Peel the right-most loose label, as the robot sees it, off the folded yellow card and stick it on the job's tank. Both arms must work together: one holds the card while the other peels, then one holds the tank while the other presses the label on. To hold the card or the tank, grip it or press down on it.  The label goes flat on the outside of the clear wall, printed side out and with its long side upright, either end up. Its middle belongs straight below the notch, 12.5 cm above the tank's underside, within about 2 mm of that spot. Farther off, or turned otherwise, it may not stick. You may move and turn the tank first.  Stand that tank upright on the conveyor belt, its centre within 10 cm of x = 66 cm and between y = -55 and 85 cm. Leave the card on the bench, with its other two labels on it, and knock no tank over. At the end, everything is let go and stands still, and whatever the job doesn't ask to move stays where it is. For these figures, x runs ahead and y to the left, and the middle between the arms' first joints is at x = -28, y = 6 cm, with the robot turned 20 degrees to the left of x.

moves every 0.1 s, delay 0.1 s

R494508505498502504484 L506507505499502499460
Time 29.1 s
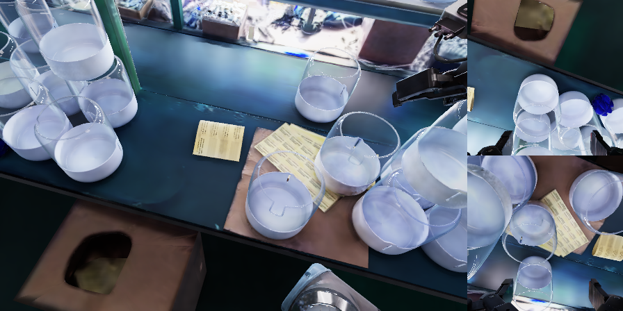C556 R582583337494588548400498491087 L399586319493588548401499488088

R487516510495504508484 L512513510497504499460
R474533521489509515484 L526528521494509497460
R462548530484513520490 L537541530492513496490
R450563538479519523500 L549554540491517494460
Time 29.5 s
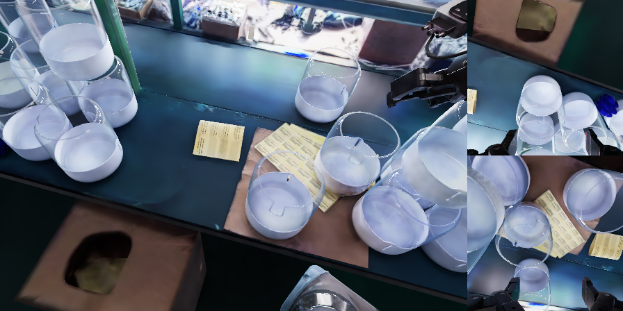C556 R579587340490589545400492495072 L402589321496589546400500492071

R441573543475523524500 L558563546490519493460
R435580547474526520500 L563569550490521492460
R432584548473527516500 L567573551491522492460
R430585550474528510500 L569575551493523492460
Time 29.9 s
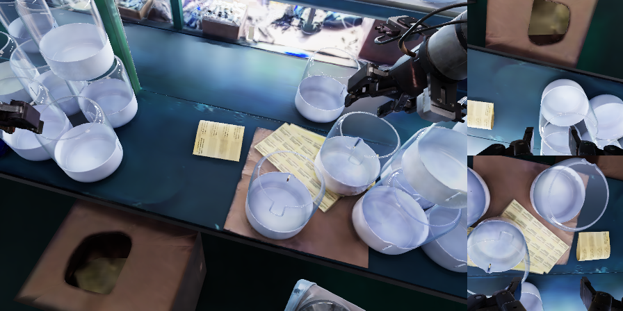C556 R566603350479593530405473515071 L415603332507592538400505507037

R429585550476528506500 L570576551495523491469
R429585550479529501500 L570576551497523491484
R429584551482531498500 L570577551498523491492
R428586547485536495500 L571577550501523491495
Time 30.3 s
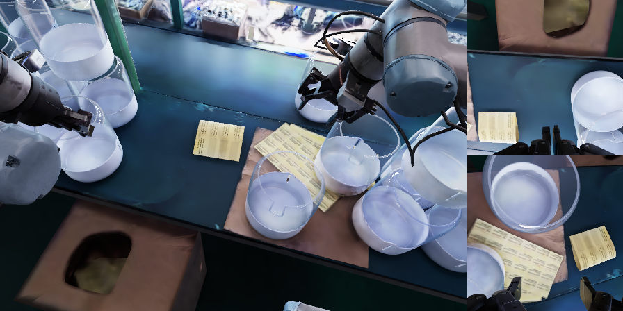C556 R550623362478596516413473542071 L432621344520593531404513525004

R428588545488540494500 L571577549503523491500
R430587537491546493500 L571577548505523491500
R433586531494550493500 L571577548507523491500
R438582522497553494500 L572577547510523491500
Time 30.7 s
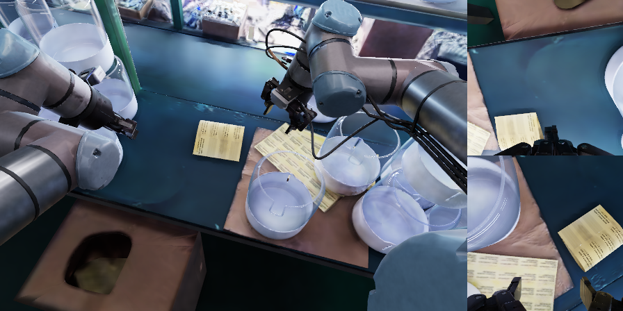C556 R533644373486599510431483570071 L449639357533590528412519543000

R442578516499556496500 L572578547512523491500
R449571509501555497500 L570575544514522491500
R454567503502554498500 L568573542516521492500
R463558499503548499500 L560563537516518493500
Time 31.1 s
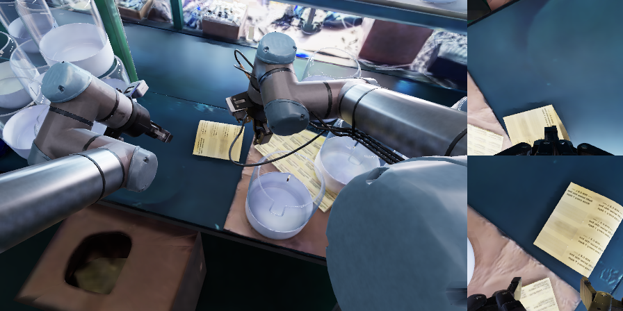C556 R519663378496599513468487594071 L466657368545585528423520560000

R469549496504543500500 L553555532515516494500
R477538496503534501500 L541543524513513496500
R483529496503526501500 L532533518510510497500
R489519497502517501500 L521522512507506498500
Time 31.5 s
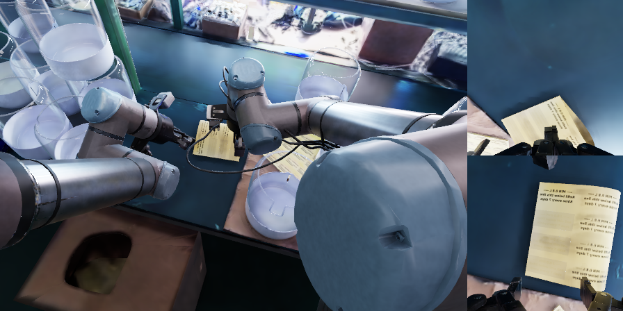C556 R511675377501599516504484599071 L479671376553579532433516573000

R494512497501510500500 L513513507504504498500
R497507498501506500500 L508507504502502499500
R499504499 L504503502
R500502499 L503502501
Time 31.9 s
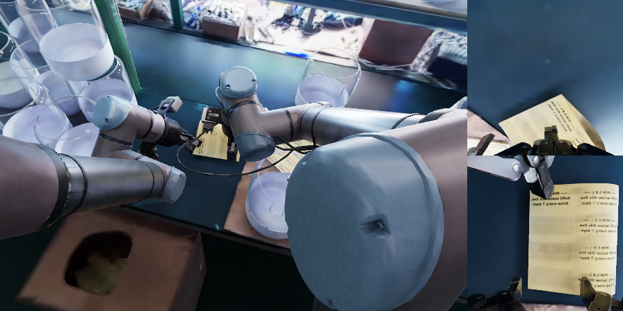C556 R509678377502599517515483597071 L482675378556576533436514576000

L502501501
hold
hold
hold
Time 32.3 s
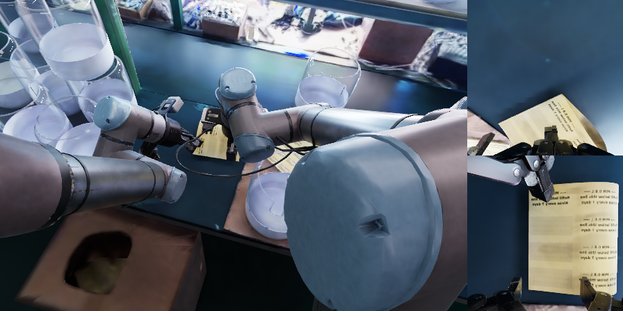C556 R509678377503598517516482597071 L483675379556576533437513576000

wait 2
R500508502 L499509501
R500515504 L499518501
R500520505 L499523501
R500522505 L499524501
R501520504 L499522501
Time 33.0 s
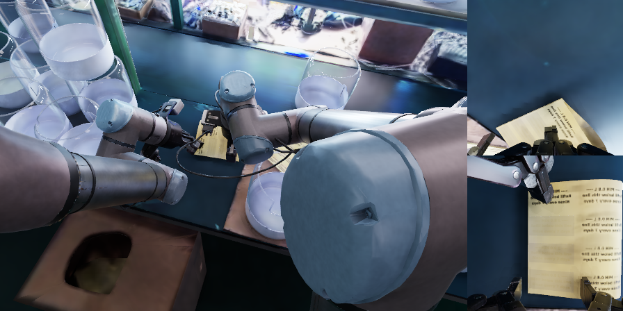C556 R509681377503598517516483597071 L483679379556576533437513576000

R501516503 L499518500
R501511502 L499513500
R500507502 L499508500
R500504501 L499505500
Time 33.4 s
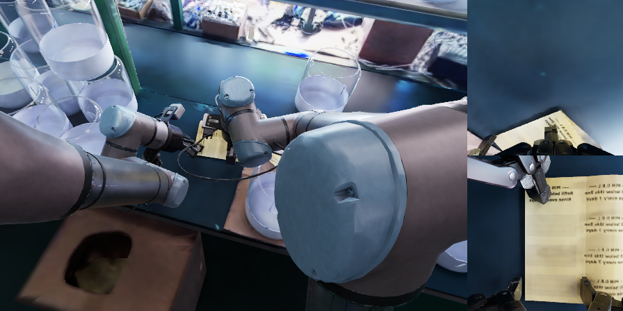C556 R509685378503598517516483597071 L483683379556576533437513576000

R500502501 L499503500
hold
hold
hold
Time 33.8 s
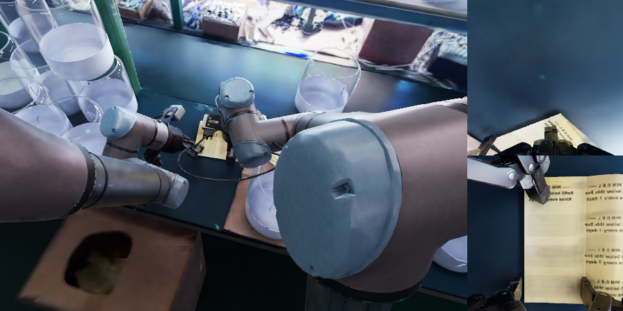C556 R509686378503598517516483597071 L483684379556576533437513576000

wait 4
L500501500
hold
L500502500
L500502500
hold
hold
hold
L500501500
R500500500500499500476
R500500500500500500476
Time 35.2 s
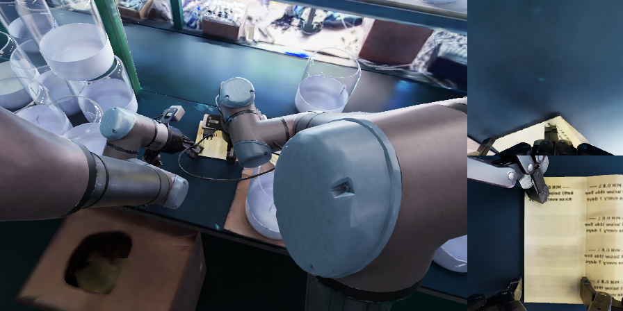C556 R509686378503598517516483597071 L483685379556576533437513576000

R500500500500500500476
L500501500
R500500500500500500489
R500498498500500500489
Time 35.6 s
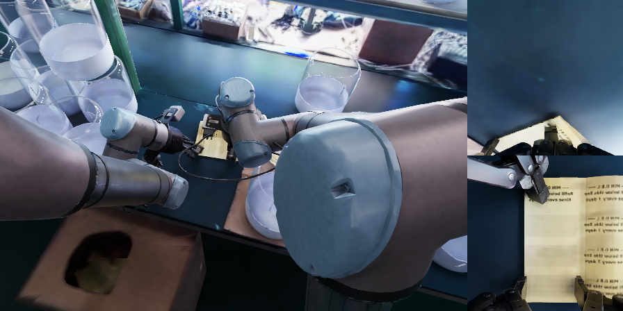C556 R509686378503598517516483597059 L483685379556576533437513576000

R500490498500500500489
R500482497
R500468497
R500458497
R500458499
R500461499
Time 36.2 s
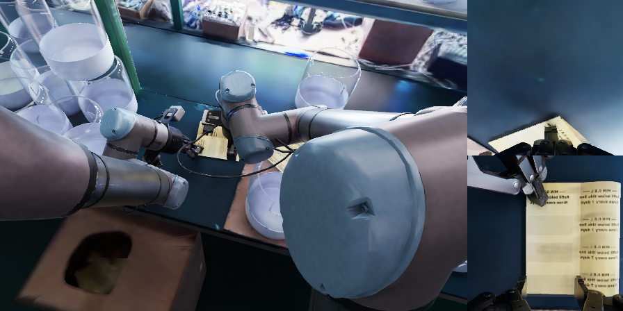C556 R509680378503598517516483597059 L483685379556576533437513576000

R500472499
R500482500
R500490500
R500495500
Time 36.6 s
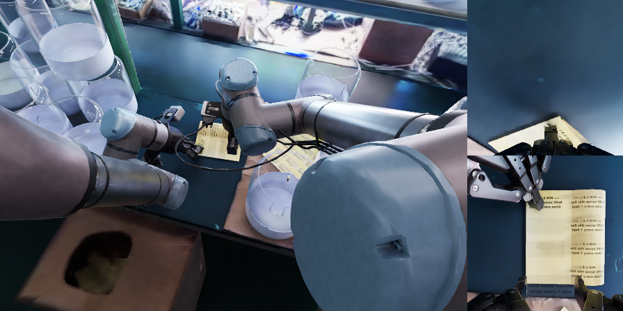C556 R509673377503598517516483597059 L483685379556576533437513576000

R500497500
R500498500 L500500500
hold
hold
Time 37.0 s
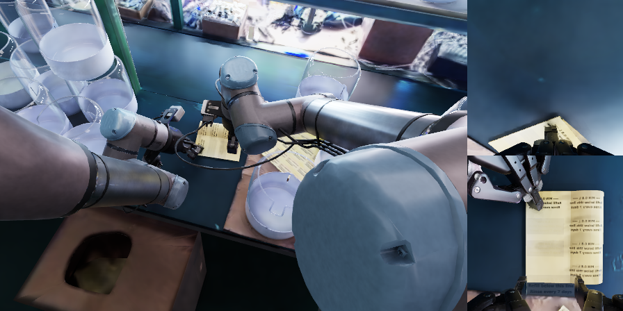C556 R509672377503598517516483597059 L483685379556576533437513576000

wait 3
L496490498
L491480496
L481460491498499500500
L472441487497498499500
L460426481496498499540
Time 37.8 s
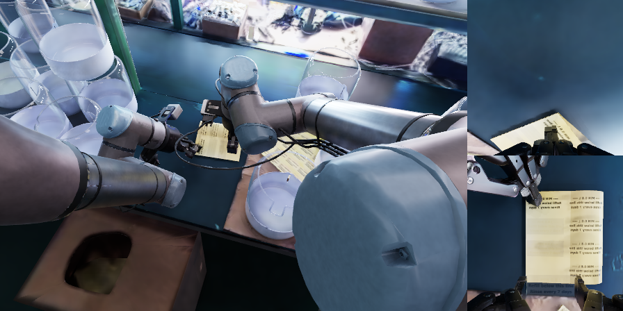C556 R509671377503598517516483597059 L481681378555577533436514576000

L449417476496498499540
L440413473500502499540
L433412470503505499540
L428414469510511499533
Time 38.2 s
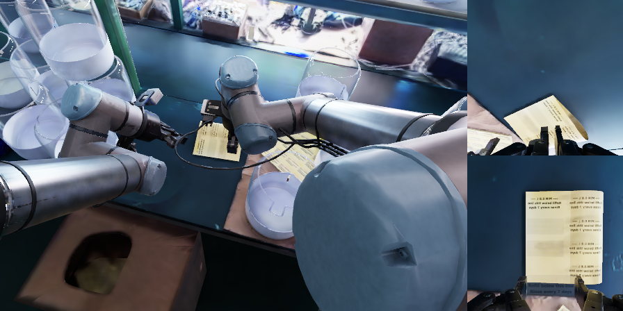C556 R509671377503598517516483597059 L469663373556577531436516575017

L423416468515516499518
L418421468518518499500
L414426468520517498500
L408435467516510497500
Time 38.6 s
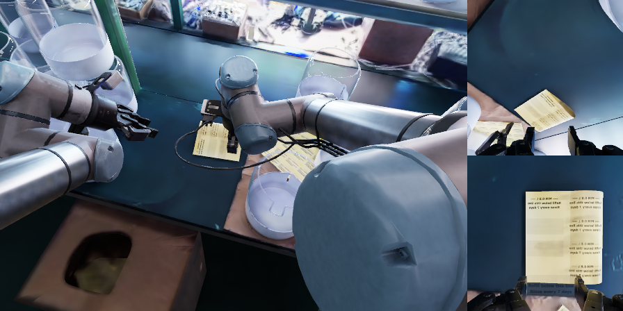C556 R509671377503598517516482597059 L451643366560574532445509583042

L404443466512503495500
L403457466502492492500
L403469465494484489500
L414482468488479488500
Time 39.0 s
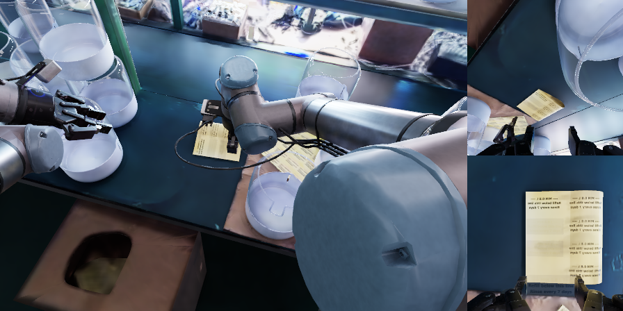C556 R509671377503598517516482597059 L428630358564568536448503586042

L425492472484477487500
L443497478485480489500
L458501483486484491500
L474500489491489494500
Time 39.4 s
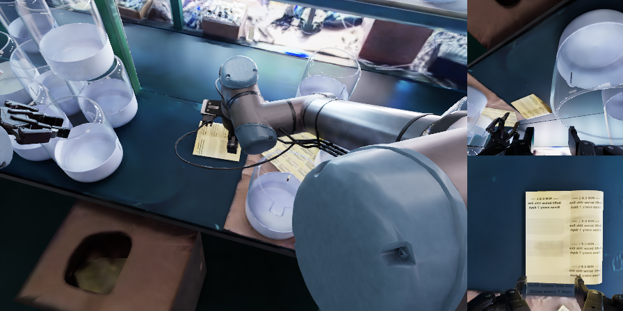C556 R509671377503598517516482597059 L409627351564566540435518574042

L485499494494493496500
L492499497497496498500
L496498499
L499498500
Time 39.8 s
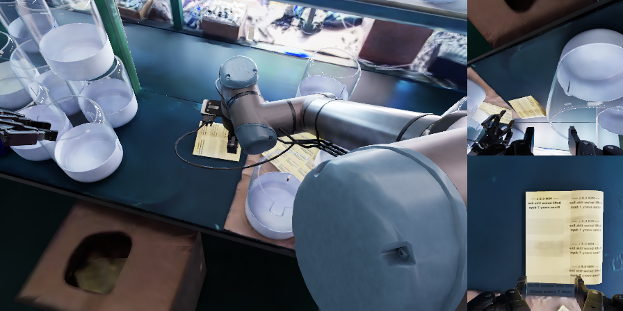C556 R509671377503598517516482597059 L404628349563566540431525568042

L500498500
L500498500
L500498500
L500498500
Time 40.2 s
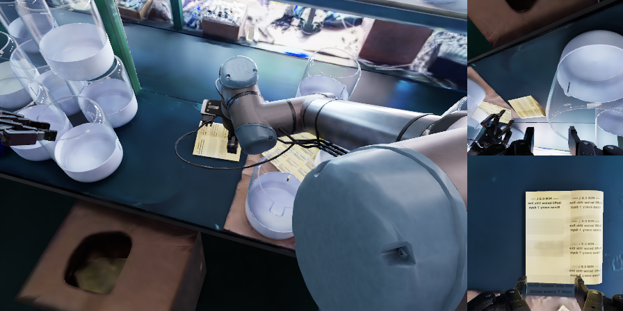C556 R509671377503598517516482597059 L404628349563566540430526567042

hold
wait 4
L506506504
L512512507
L520520512
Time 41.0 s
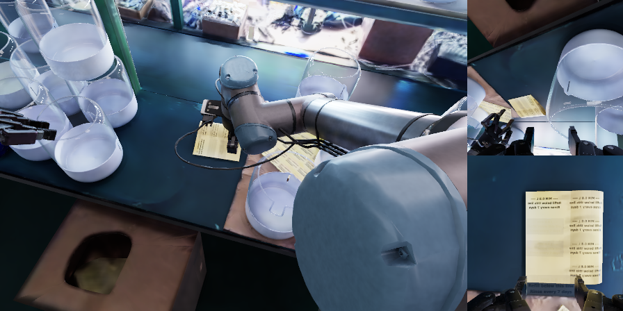C556 R509671377503598517516482597059 L404627349563566540431525567042

L527528515
L530532517
L531533518
L529531517
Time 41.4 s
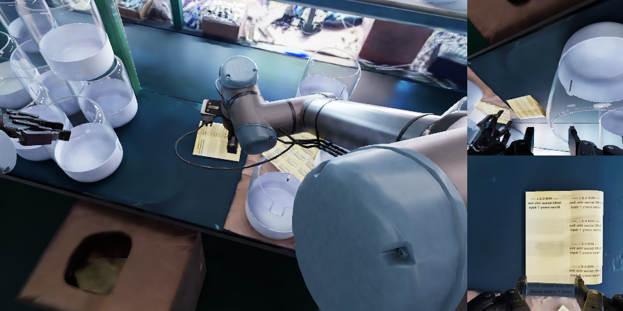C556 R509671377503598517516483597059 L410633353563566540431525567042

L526529515
L521524512
L517519509
L512514506
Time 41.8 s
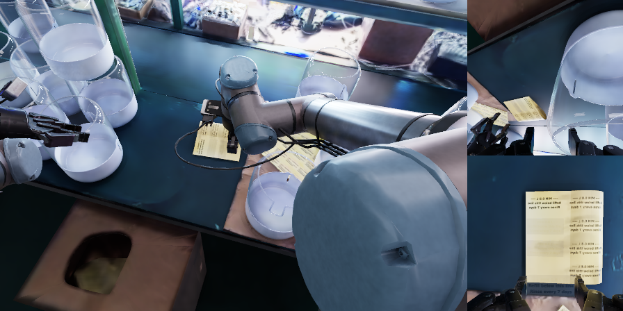C556 R509672377503598517516483597059 L416639357563566540431525567042

L507509503
L504506502500500500460
L502504501500500500460
L501503500500500500460
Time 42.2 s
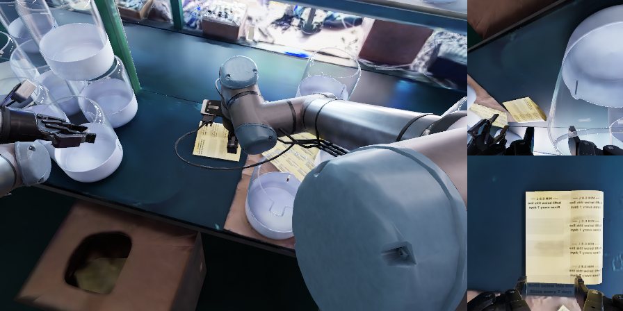C556 R509672377503598517516483597059 L418641358563566540431525567042

L501503500
L501502499499500500467
L501502499499500500482
L500501499499500500488
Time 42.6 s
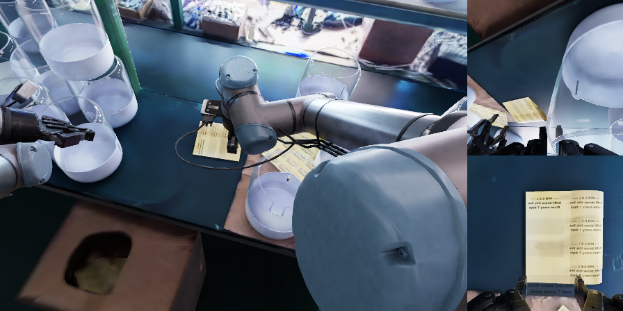C556 R509672377503598517516483597059 L418642358563566541431525567012

L500501499499500500488
L500501499499500500488
L501492499
L502484498
L508466501500491500490
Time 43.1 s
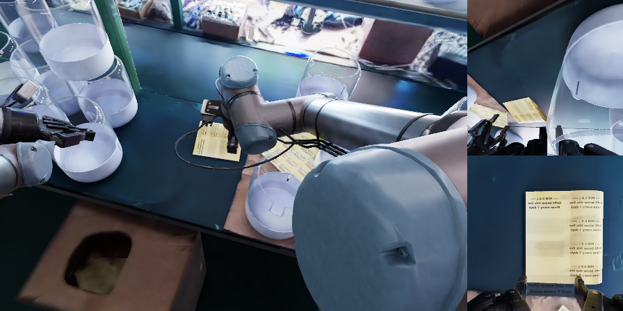C556 R509672377503598517516483597059 L419642358564566540431526567012

L512449505501483500490
R492495498503496497490 L517435512501469500490
R484490496506493494490 L520426517501459500490
R466479490515486487490 L519424523501450499490
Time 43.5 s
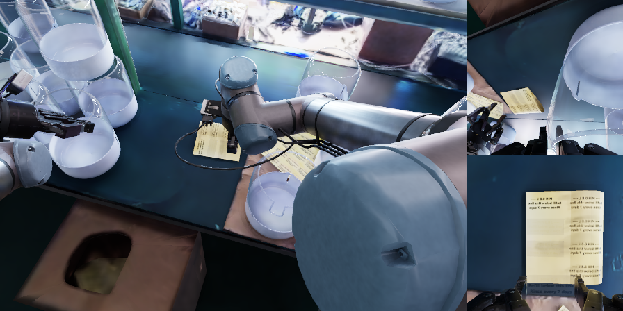C556 R509671377503598518515482597059 L421632359557567547422526558012

R450468486522481482490 L516423527502446499490
R434457480531477478490 L511426530502443499490
R422448475536475476490 L506429531503442499490
R416441470540477478490 L499432532503441499490
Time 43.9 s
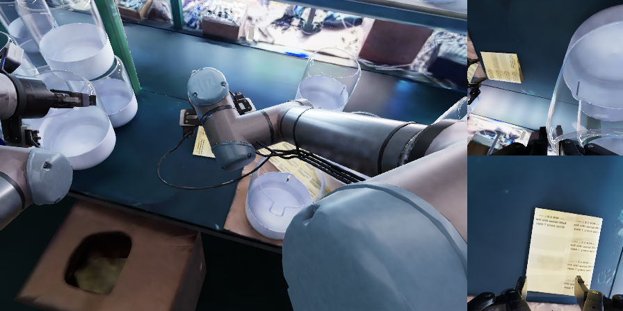C556 R498665374513593534498466594059 L425615365532568566405525520012

R412436466543479480490 L495435531503441499490
R411434461544482485490 L490440529503445499490
R412433458544485490490 L487445526503448500490
R414432453543489496490 L486452521503455500490
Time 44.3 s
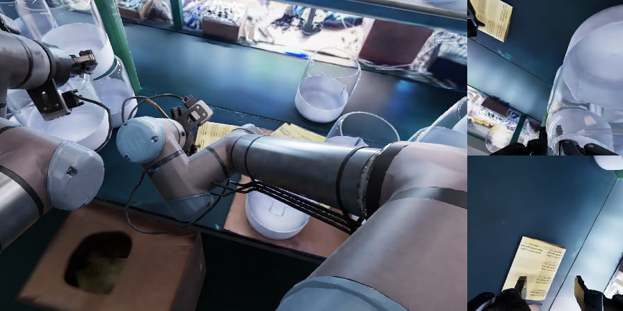C556 R477651367518572567473438574059 L425601373497567574407525473012

R416432450541491501490 L486459518502461501490
R417431448539494508490 L488467513502470501490
R418431445537495513490 L489474510501477501490
R419432443534495519490 L493482506501485500490
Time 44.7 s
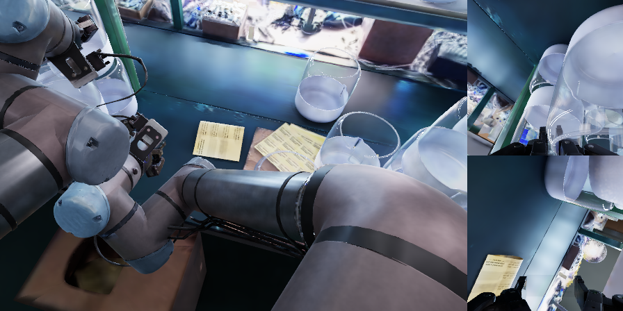C556 R456634356512545589467417546059 L421592378472566569422526444012

R420433442531495522490 L495488504500491500490
R422435444528494524490 L497493502500495500490
R423438445525493525490 L498495501
R431445452520492522490 L499497500
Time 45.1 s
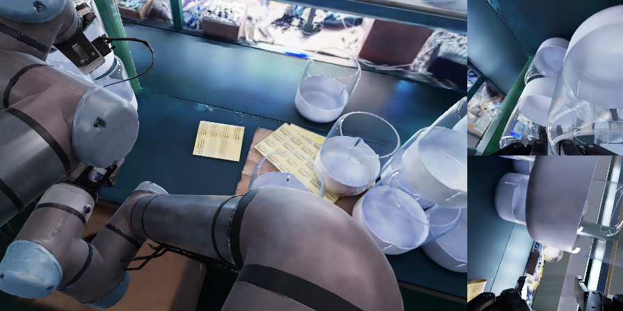C556 R436618343502520598481404520059 L420589379465566566427526436012

R437452458517492518490 L499497500
R451462467513493513490 L500498500
R461471475510494509490
R475481484506496506490
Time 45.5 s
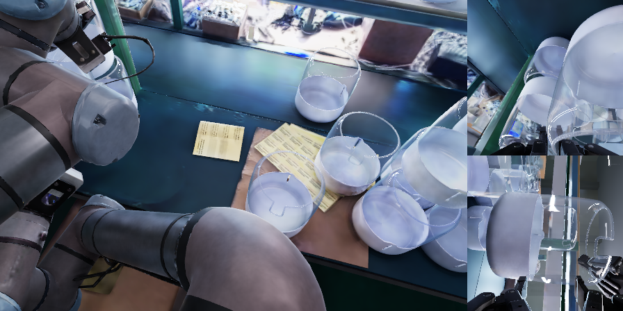C556 R421606333493505600496400504059 L420588379464566566428526436012

R485489490504497504490
R491494495
R495497497
R497499499
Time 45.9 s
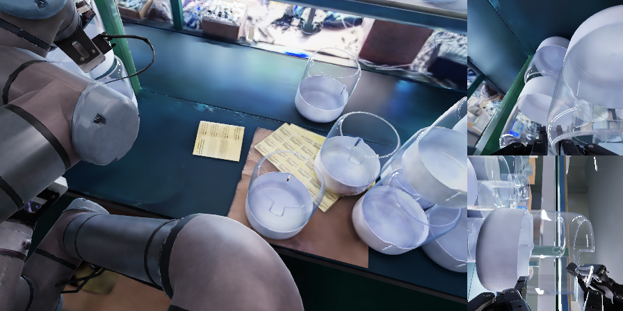C556 R417602330490500600500400500058 L420588379464566566428526436012

hold
hold
hold
hold
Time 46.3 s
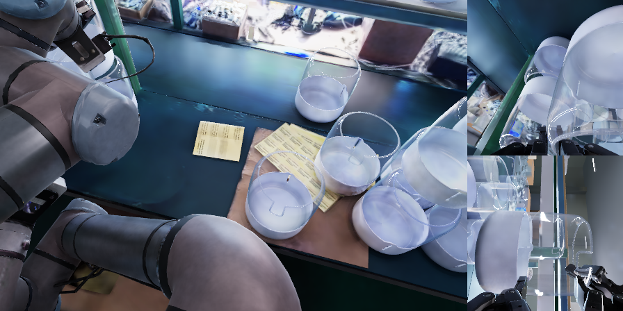C556 R416602330490500599500400500058 L420588379464566566428526436012

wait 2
R495499506499501500490
R490498512499501502490
R484498519499502503490
R481497524499502504490
R484498524499502503490
R488499522
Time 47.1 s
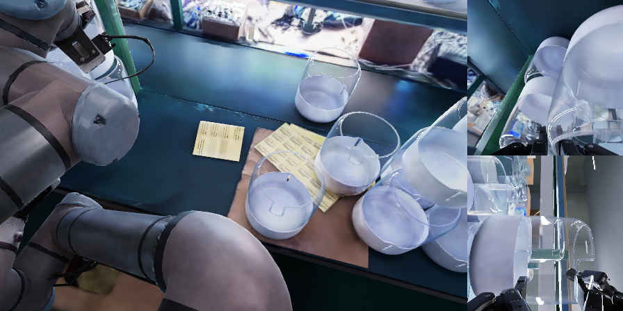C556 R412601333491500600502400500058 L420588379465566566428526436012

R493499519
R496500517
R498500515
R499500513
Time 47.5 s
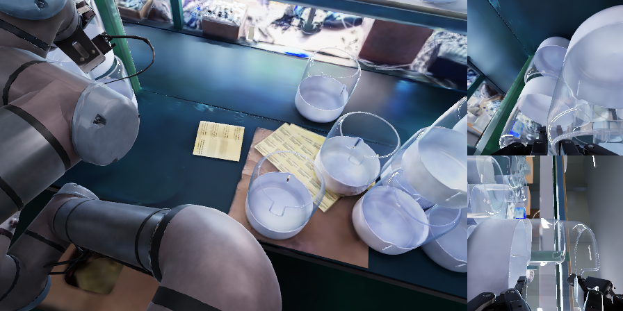C556 R410601338492501600503400501058 L420588379465566566428526436012

R499500510
R500500507
R500500504
R500500503
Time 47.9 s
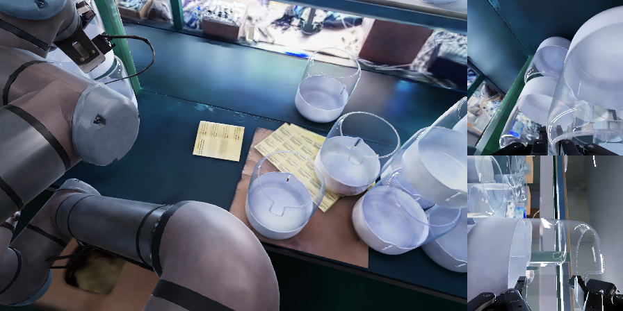C556 R410601340492501600503400501058 L420588379465566566428526436012

R500500502
R501500502
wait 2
R501499502500500501515
R501499501500500501515
R501499501500500501515
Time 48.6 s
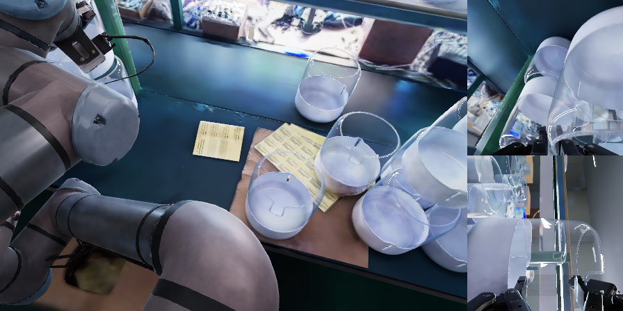C556 R410601341492501600503400501058 L420588379464566566428526436012

R501499501500500501515
R502499492500500500508
R502500483
R510500473500500499500
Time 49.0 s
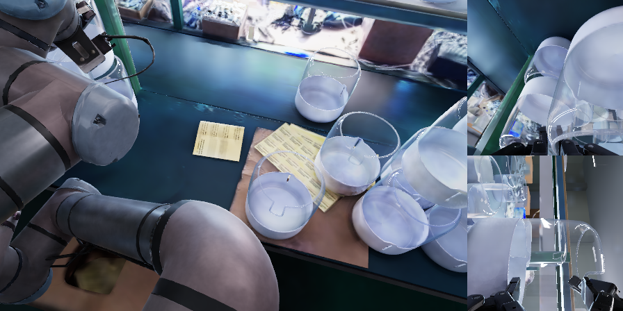C556 R410601340492501600503400501073 L420588379464566566428526436012

R517500466501499497500
R520501468501499497500
R521501473501499496500
R516501481501499497500
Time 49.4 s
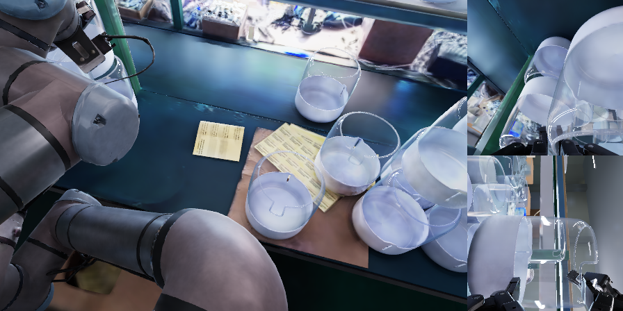C556 R413602334491500600502400501073 L420588379464566566428526436012

R511500488
R506500493
R503499496
R502499498
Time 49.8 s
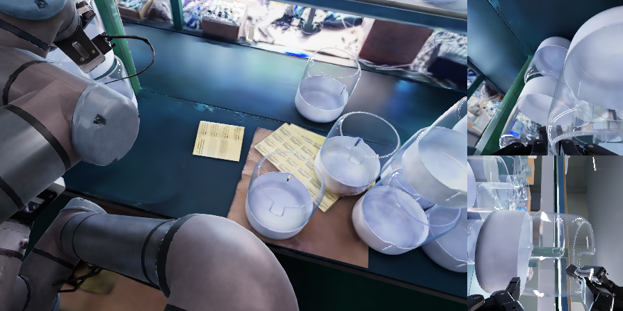C556 R416602330490500600500400500073 L420588379464566566428526436012

hold
hold
hold
hold
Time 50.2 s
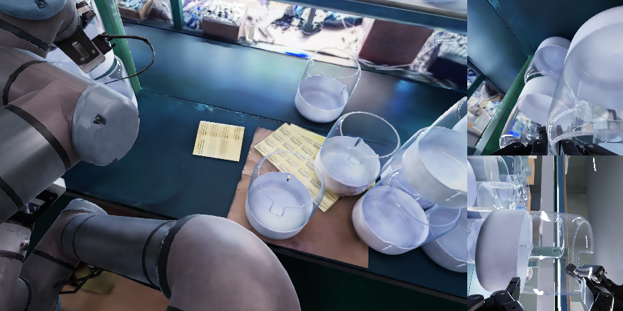C556 R416602330490500600500400500073 L420588379465566566428526436012

hold
R508503496500498500500 L507501504500501499490
R517506491500497500500 L514503509500502498490
R536512483500493500500 L528508516500505496490
R552518476500490500500 L541512522500507495490
R570523472499487500500 L556517529499510494490
R583527471499484500500 L569521535499512494490
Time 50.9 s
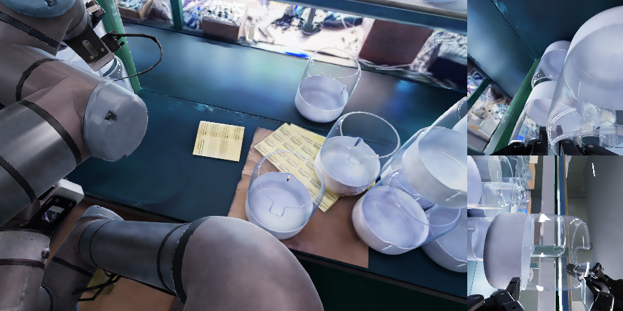C556 R423604326485500599499400500073 L426589382469567567427528438012

R593529474499482500500 L577525540498515495490
R599531478500480501500 L582528544498517496490
R599530485500479501500 L582531548499518497490
R598529489500479501500 L581534552499519498490
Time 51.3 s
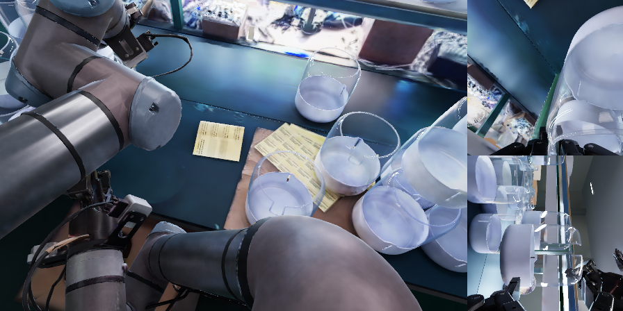C556 R444611320471500596499400500073 L443595392480569570421531447012

R588525493500480501500 L575537558500519499490
R578522495500482500500 L570541562501520501490
R561517496500486500500 L562545567501520502490
R546513496500489500500 L556549570502519503490
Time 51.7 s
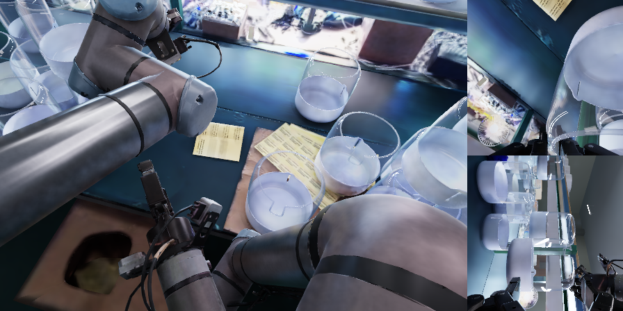C556 R466618319456500590499400500073 L461603405492569572414531460012

R530508497500493500500 L549554571502519503490
R518504498500496500500 L543559572501519503490
R509502499 L541563570501519502490
R504501499 L540565568500520502490
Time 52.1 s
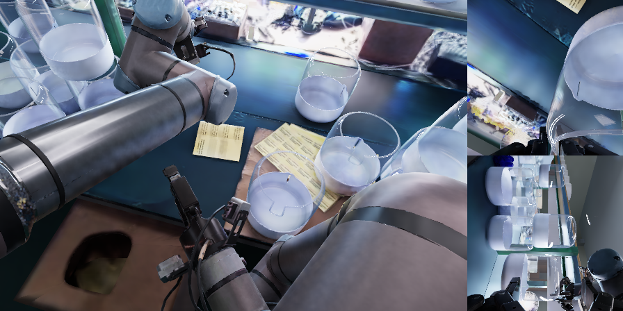C556 R475620319450500586499400500073 L474615422502568573408530475012

L543564566500522501490
L546562565500523501490
L548551564500524500490
L549540562501525500490
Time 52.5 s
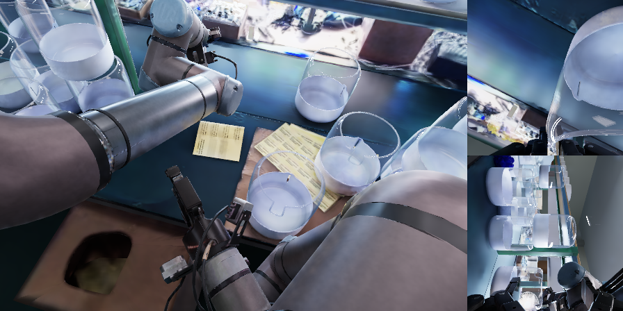C556 R476620318449500586499400500073 L485630438514568572405529491012

L545526556501524499490
L542515551502523499490
L534509542501520499490
L528505535501517499490
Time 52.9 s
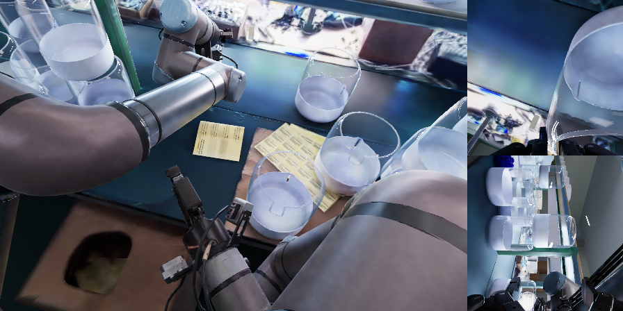C556 R476620318449500586499400500073 L496637452529567568405529511012

L519507525501512499490
L512510517501508500490
L507509510500505500490
L503508505
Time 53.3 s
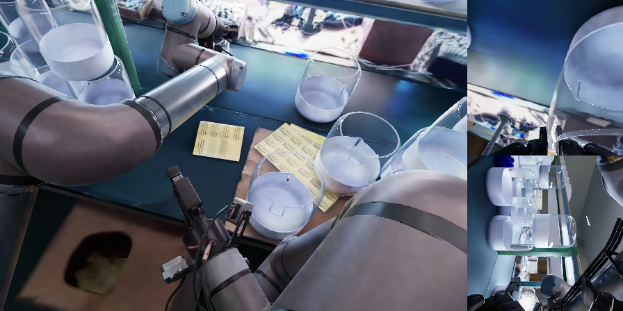C556 R476620318449500586499400500073 L502638459537566565407530522012

L501506502
L500504501
L499503501
L499503500
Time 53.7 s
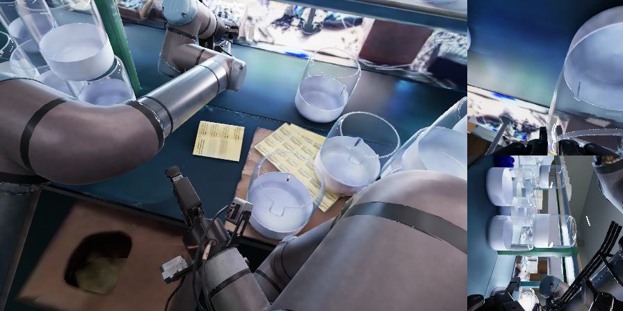C556 R476620318449500586499400500073 L503640460538566564408530524012

L499502500
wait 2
L500502500
L500502500
L500503500
L500504500
L500504500
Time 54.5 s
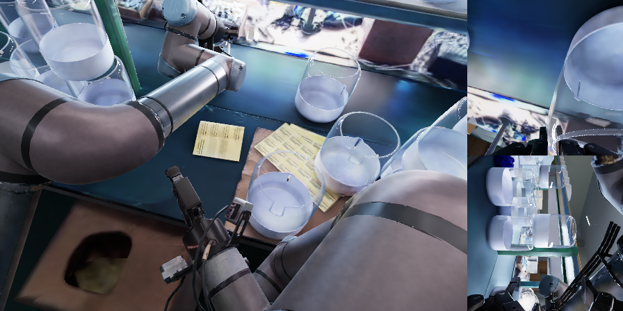C556 R476620318449500586499400500073 L503640460538567564408530524012

L500505500
L500505500
L500506500
L500506499
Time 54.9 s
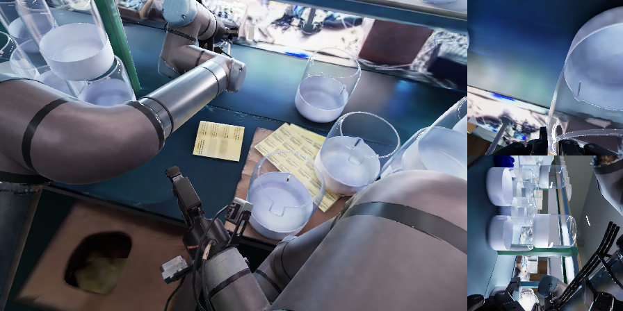C556 R476620318449500586499400500073 L503641460538566564408530524012

L500500500
hold
L500499500
L500498499
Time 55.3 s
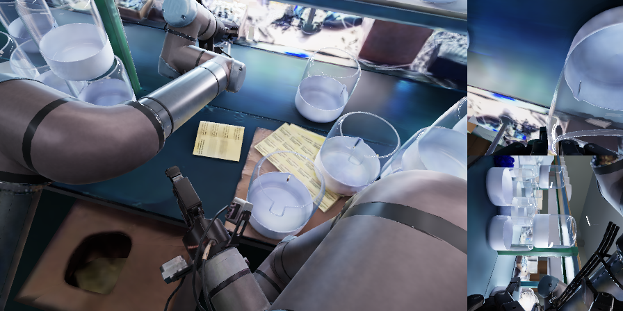C556 R476620318449500586499400500073 L503641460538566564408530524012

L500497499
L501497499
L501496499
L501495499
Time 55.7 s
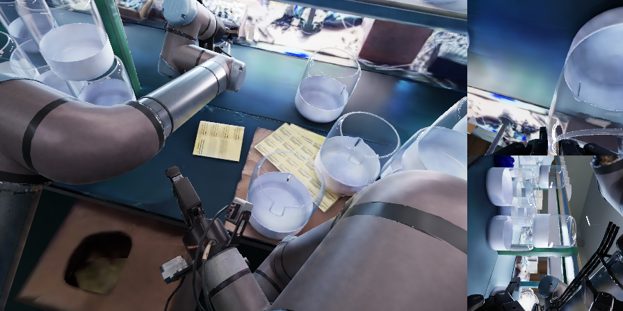C556 R476620318449500586499400500073 L503641460538567564408530524012

L501494499
L501494500
L502494500
L502494500
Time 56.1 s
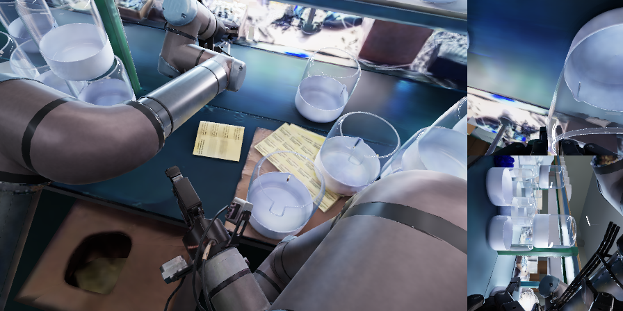C556 R476620318449500586499400500073 L503641460538567564408530524012

L502494500
L502494500
L501494500
L501495500
L500496500
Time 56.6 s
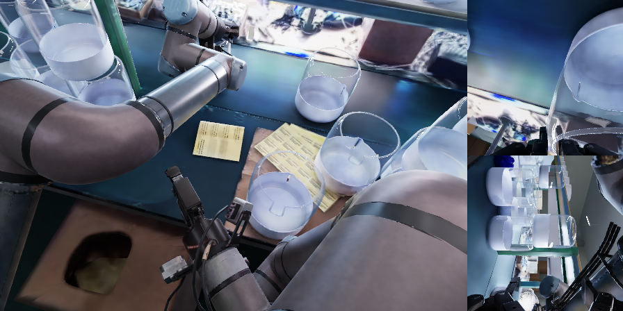C556 R476620318449500586499400500073 L503640460538567564408530524012

L500499500
hold
hold
hold
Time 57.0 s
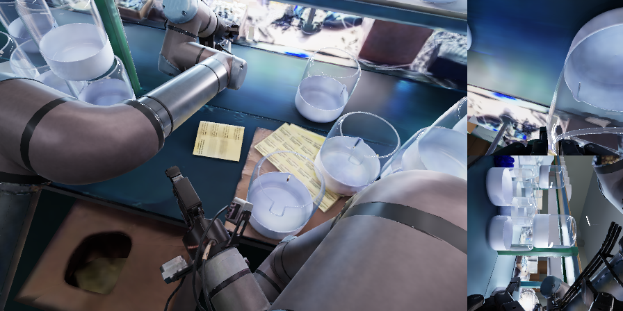C556 R476620318449500586499400500073 L503639460538567564408530524012

L500501500501500500517
L500501500501500500517
L500501500501500500517
L500502499500500500517
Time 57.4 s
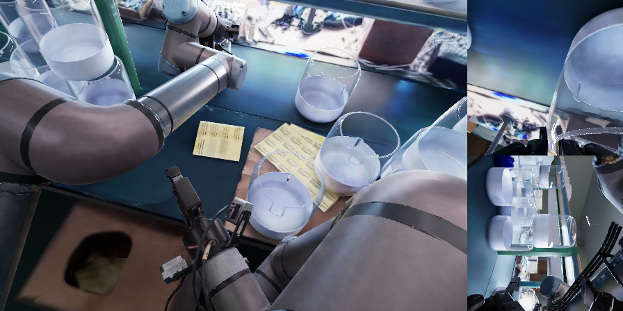C556 R476620318449500586499400500073 L503639460538566564408530524012

L497495494504500498516
L493489488507500495500
L489480481512500492500
L485473475516500490500
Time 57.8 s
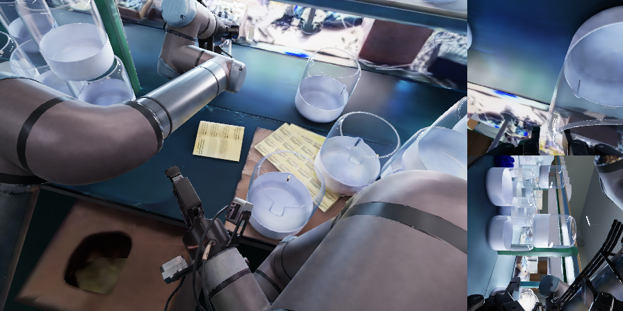C556 R476620318449500586499400500073 L503638459539564566408531525028

L481468470519500488500
L478464466521500487500
L472469456516500490500
L467475446510500494500
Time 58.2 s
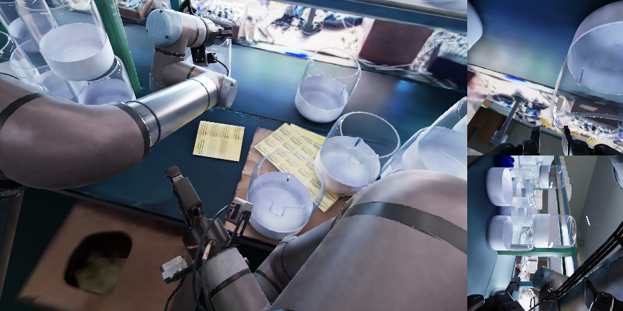C556 R476620318449500586499400500073 L499631452544549575411535530028

L465482443505500497522
L465487443501500499522
L471492453499500500522
L476494462498500501522
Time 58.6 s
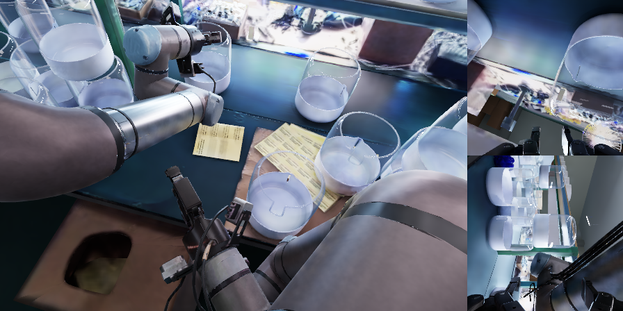C556 R476620318449500586499400500073 L491625439546543578413536532033

L484497475498500501513
L490498485
L494499492
L497500497
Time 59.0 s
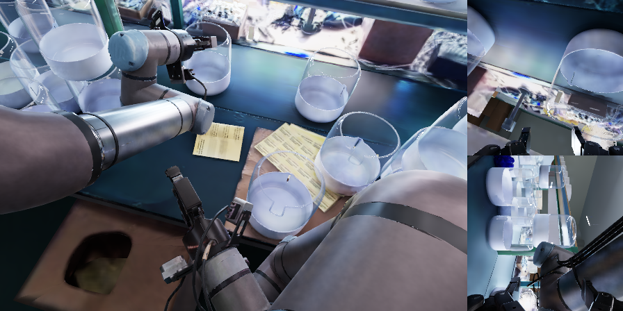C556 R476620318449500586499400500073 L487624432546544577412536532051

hold
hold
hold
hold
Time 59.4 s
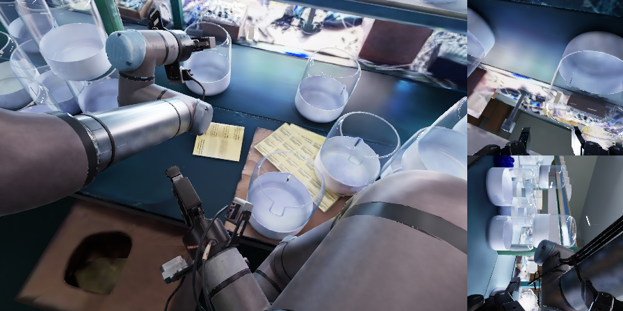C556 R476620318449500586499400500073 L486624431546544577412536531051

hold
hold
hold
hold
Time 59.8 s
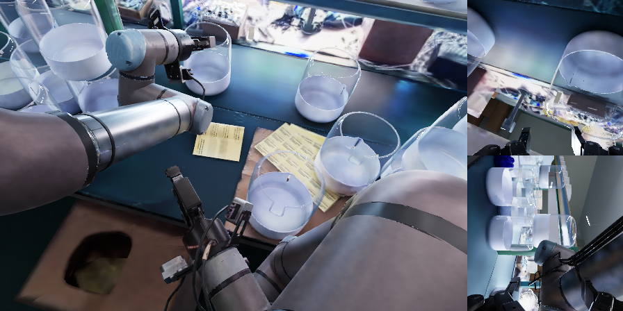C556 R476620318449500586499400500073 L486624432546544577412536532051

hold
hold
hold
hold
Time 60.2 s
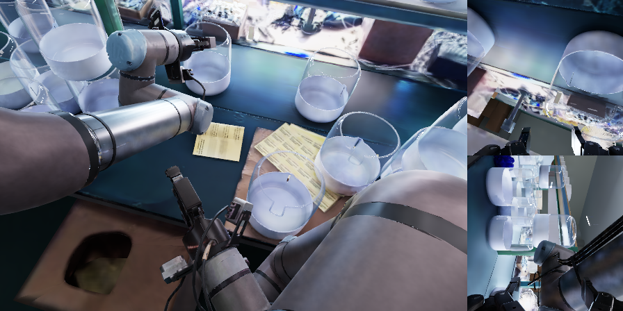C556 R476620318449500586499400500073 L486624432546544577412536532051

hold
hold
hold
hold
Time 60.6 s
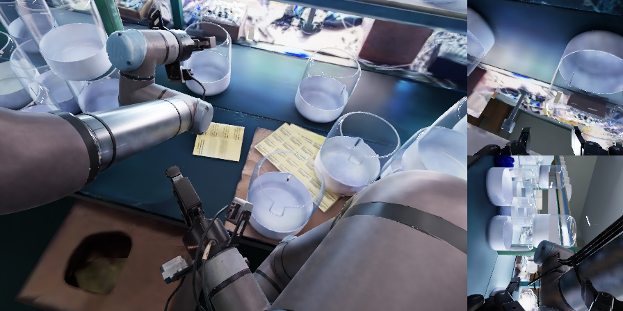C556 R476620318449500586499400500073 L486624432546544577412536532051

hold
hold
hold
hold
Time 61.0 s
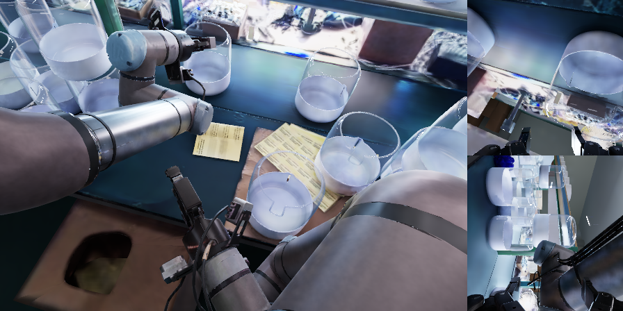C556 R476620318449500586499400500073 L486624432546544577412536531051

hold
hold
hold
hold
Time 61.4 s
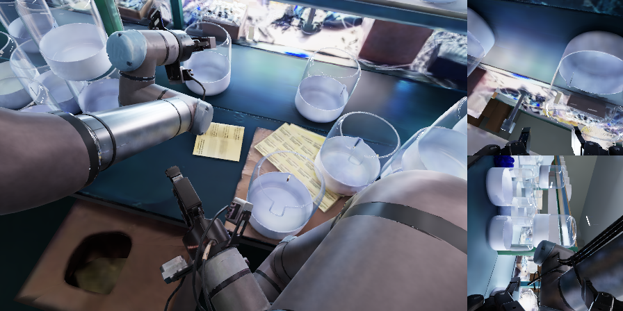C556 R476620318449500586499400500073 L486624432546544577412536531051

done
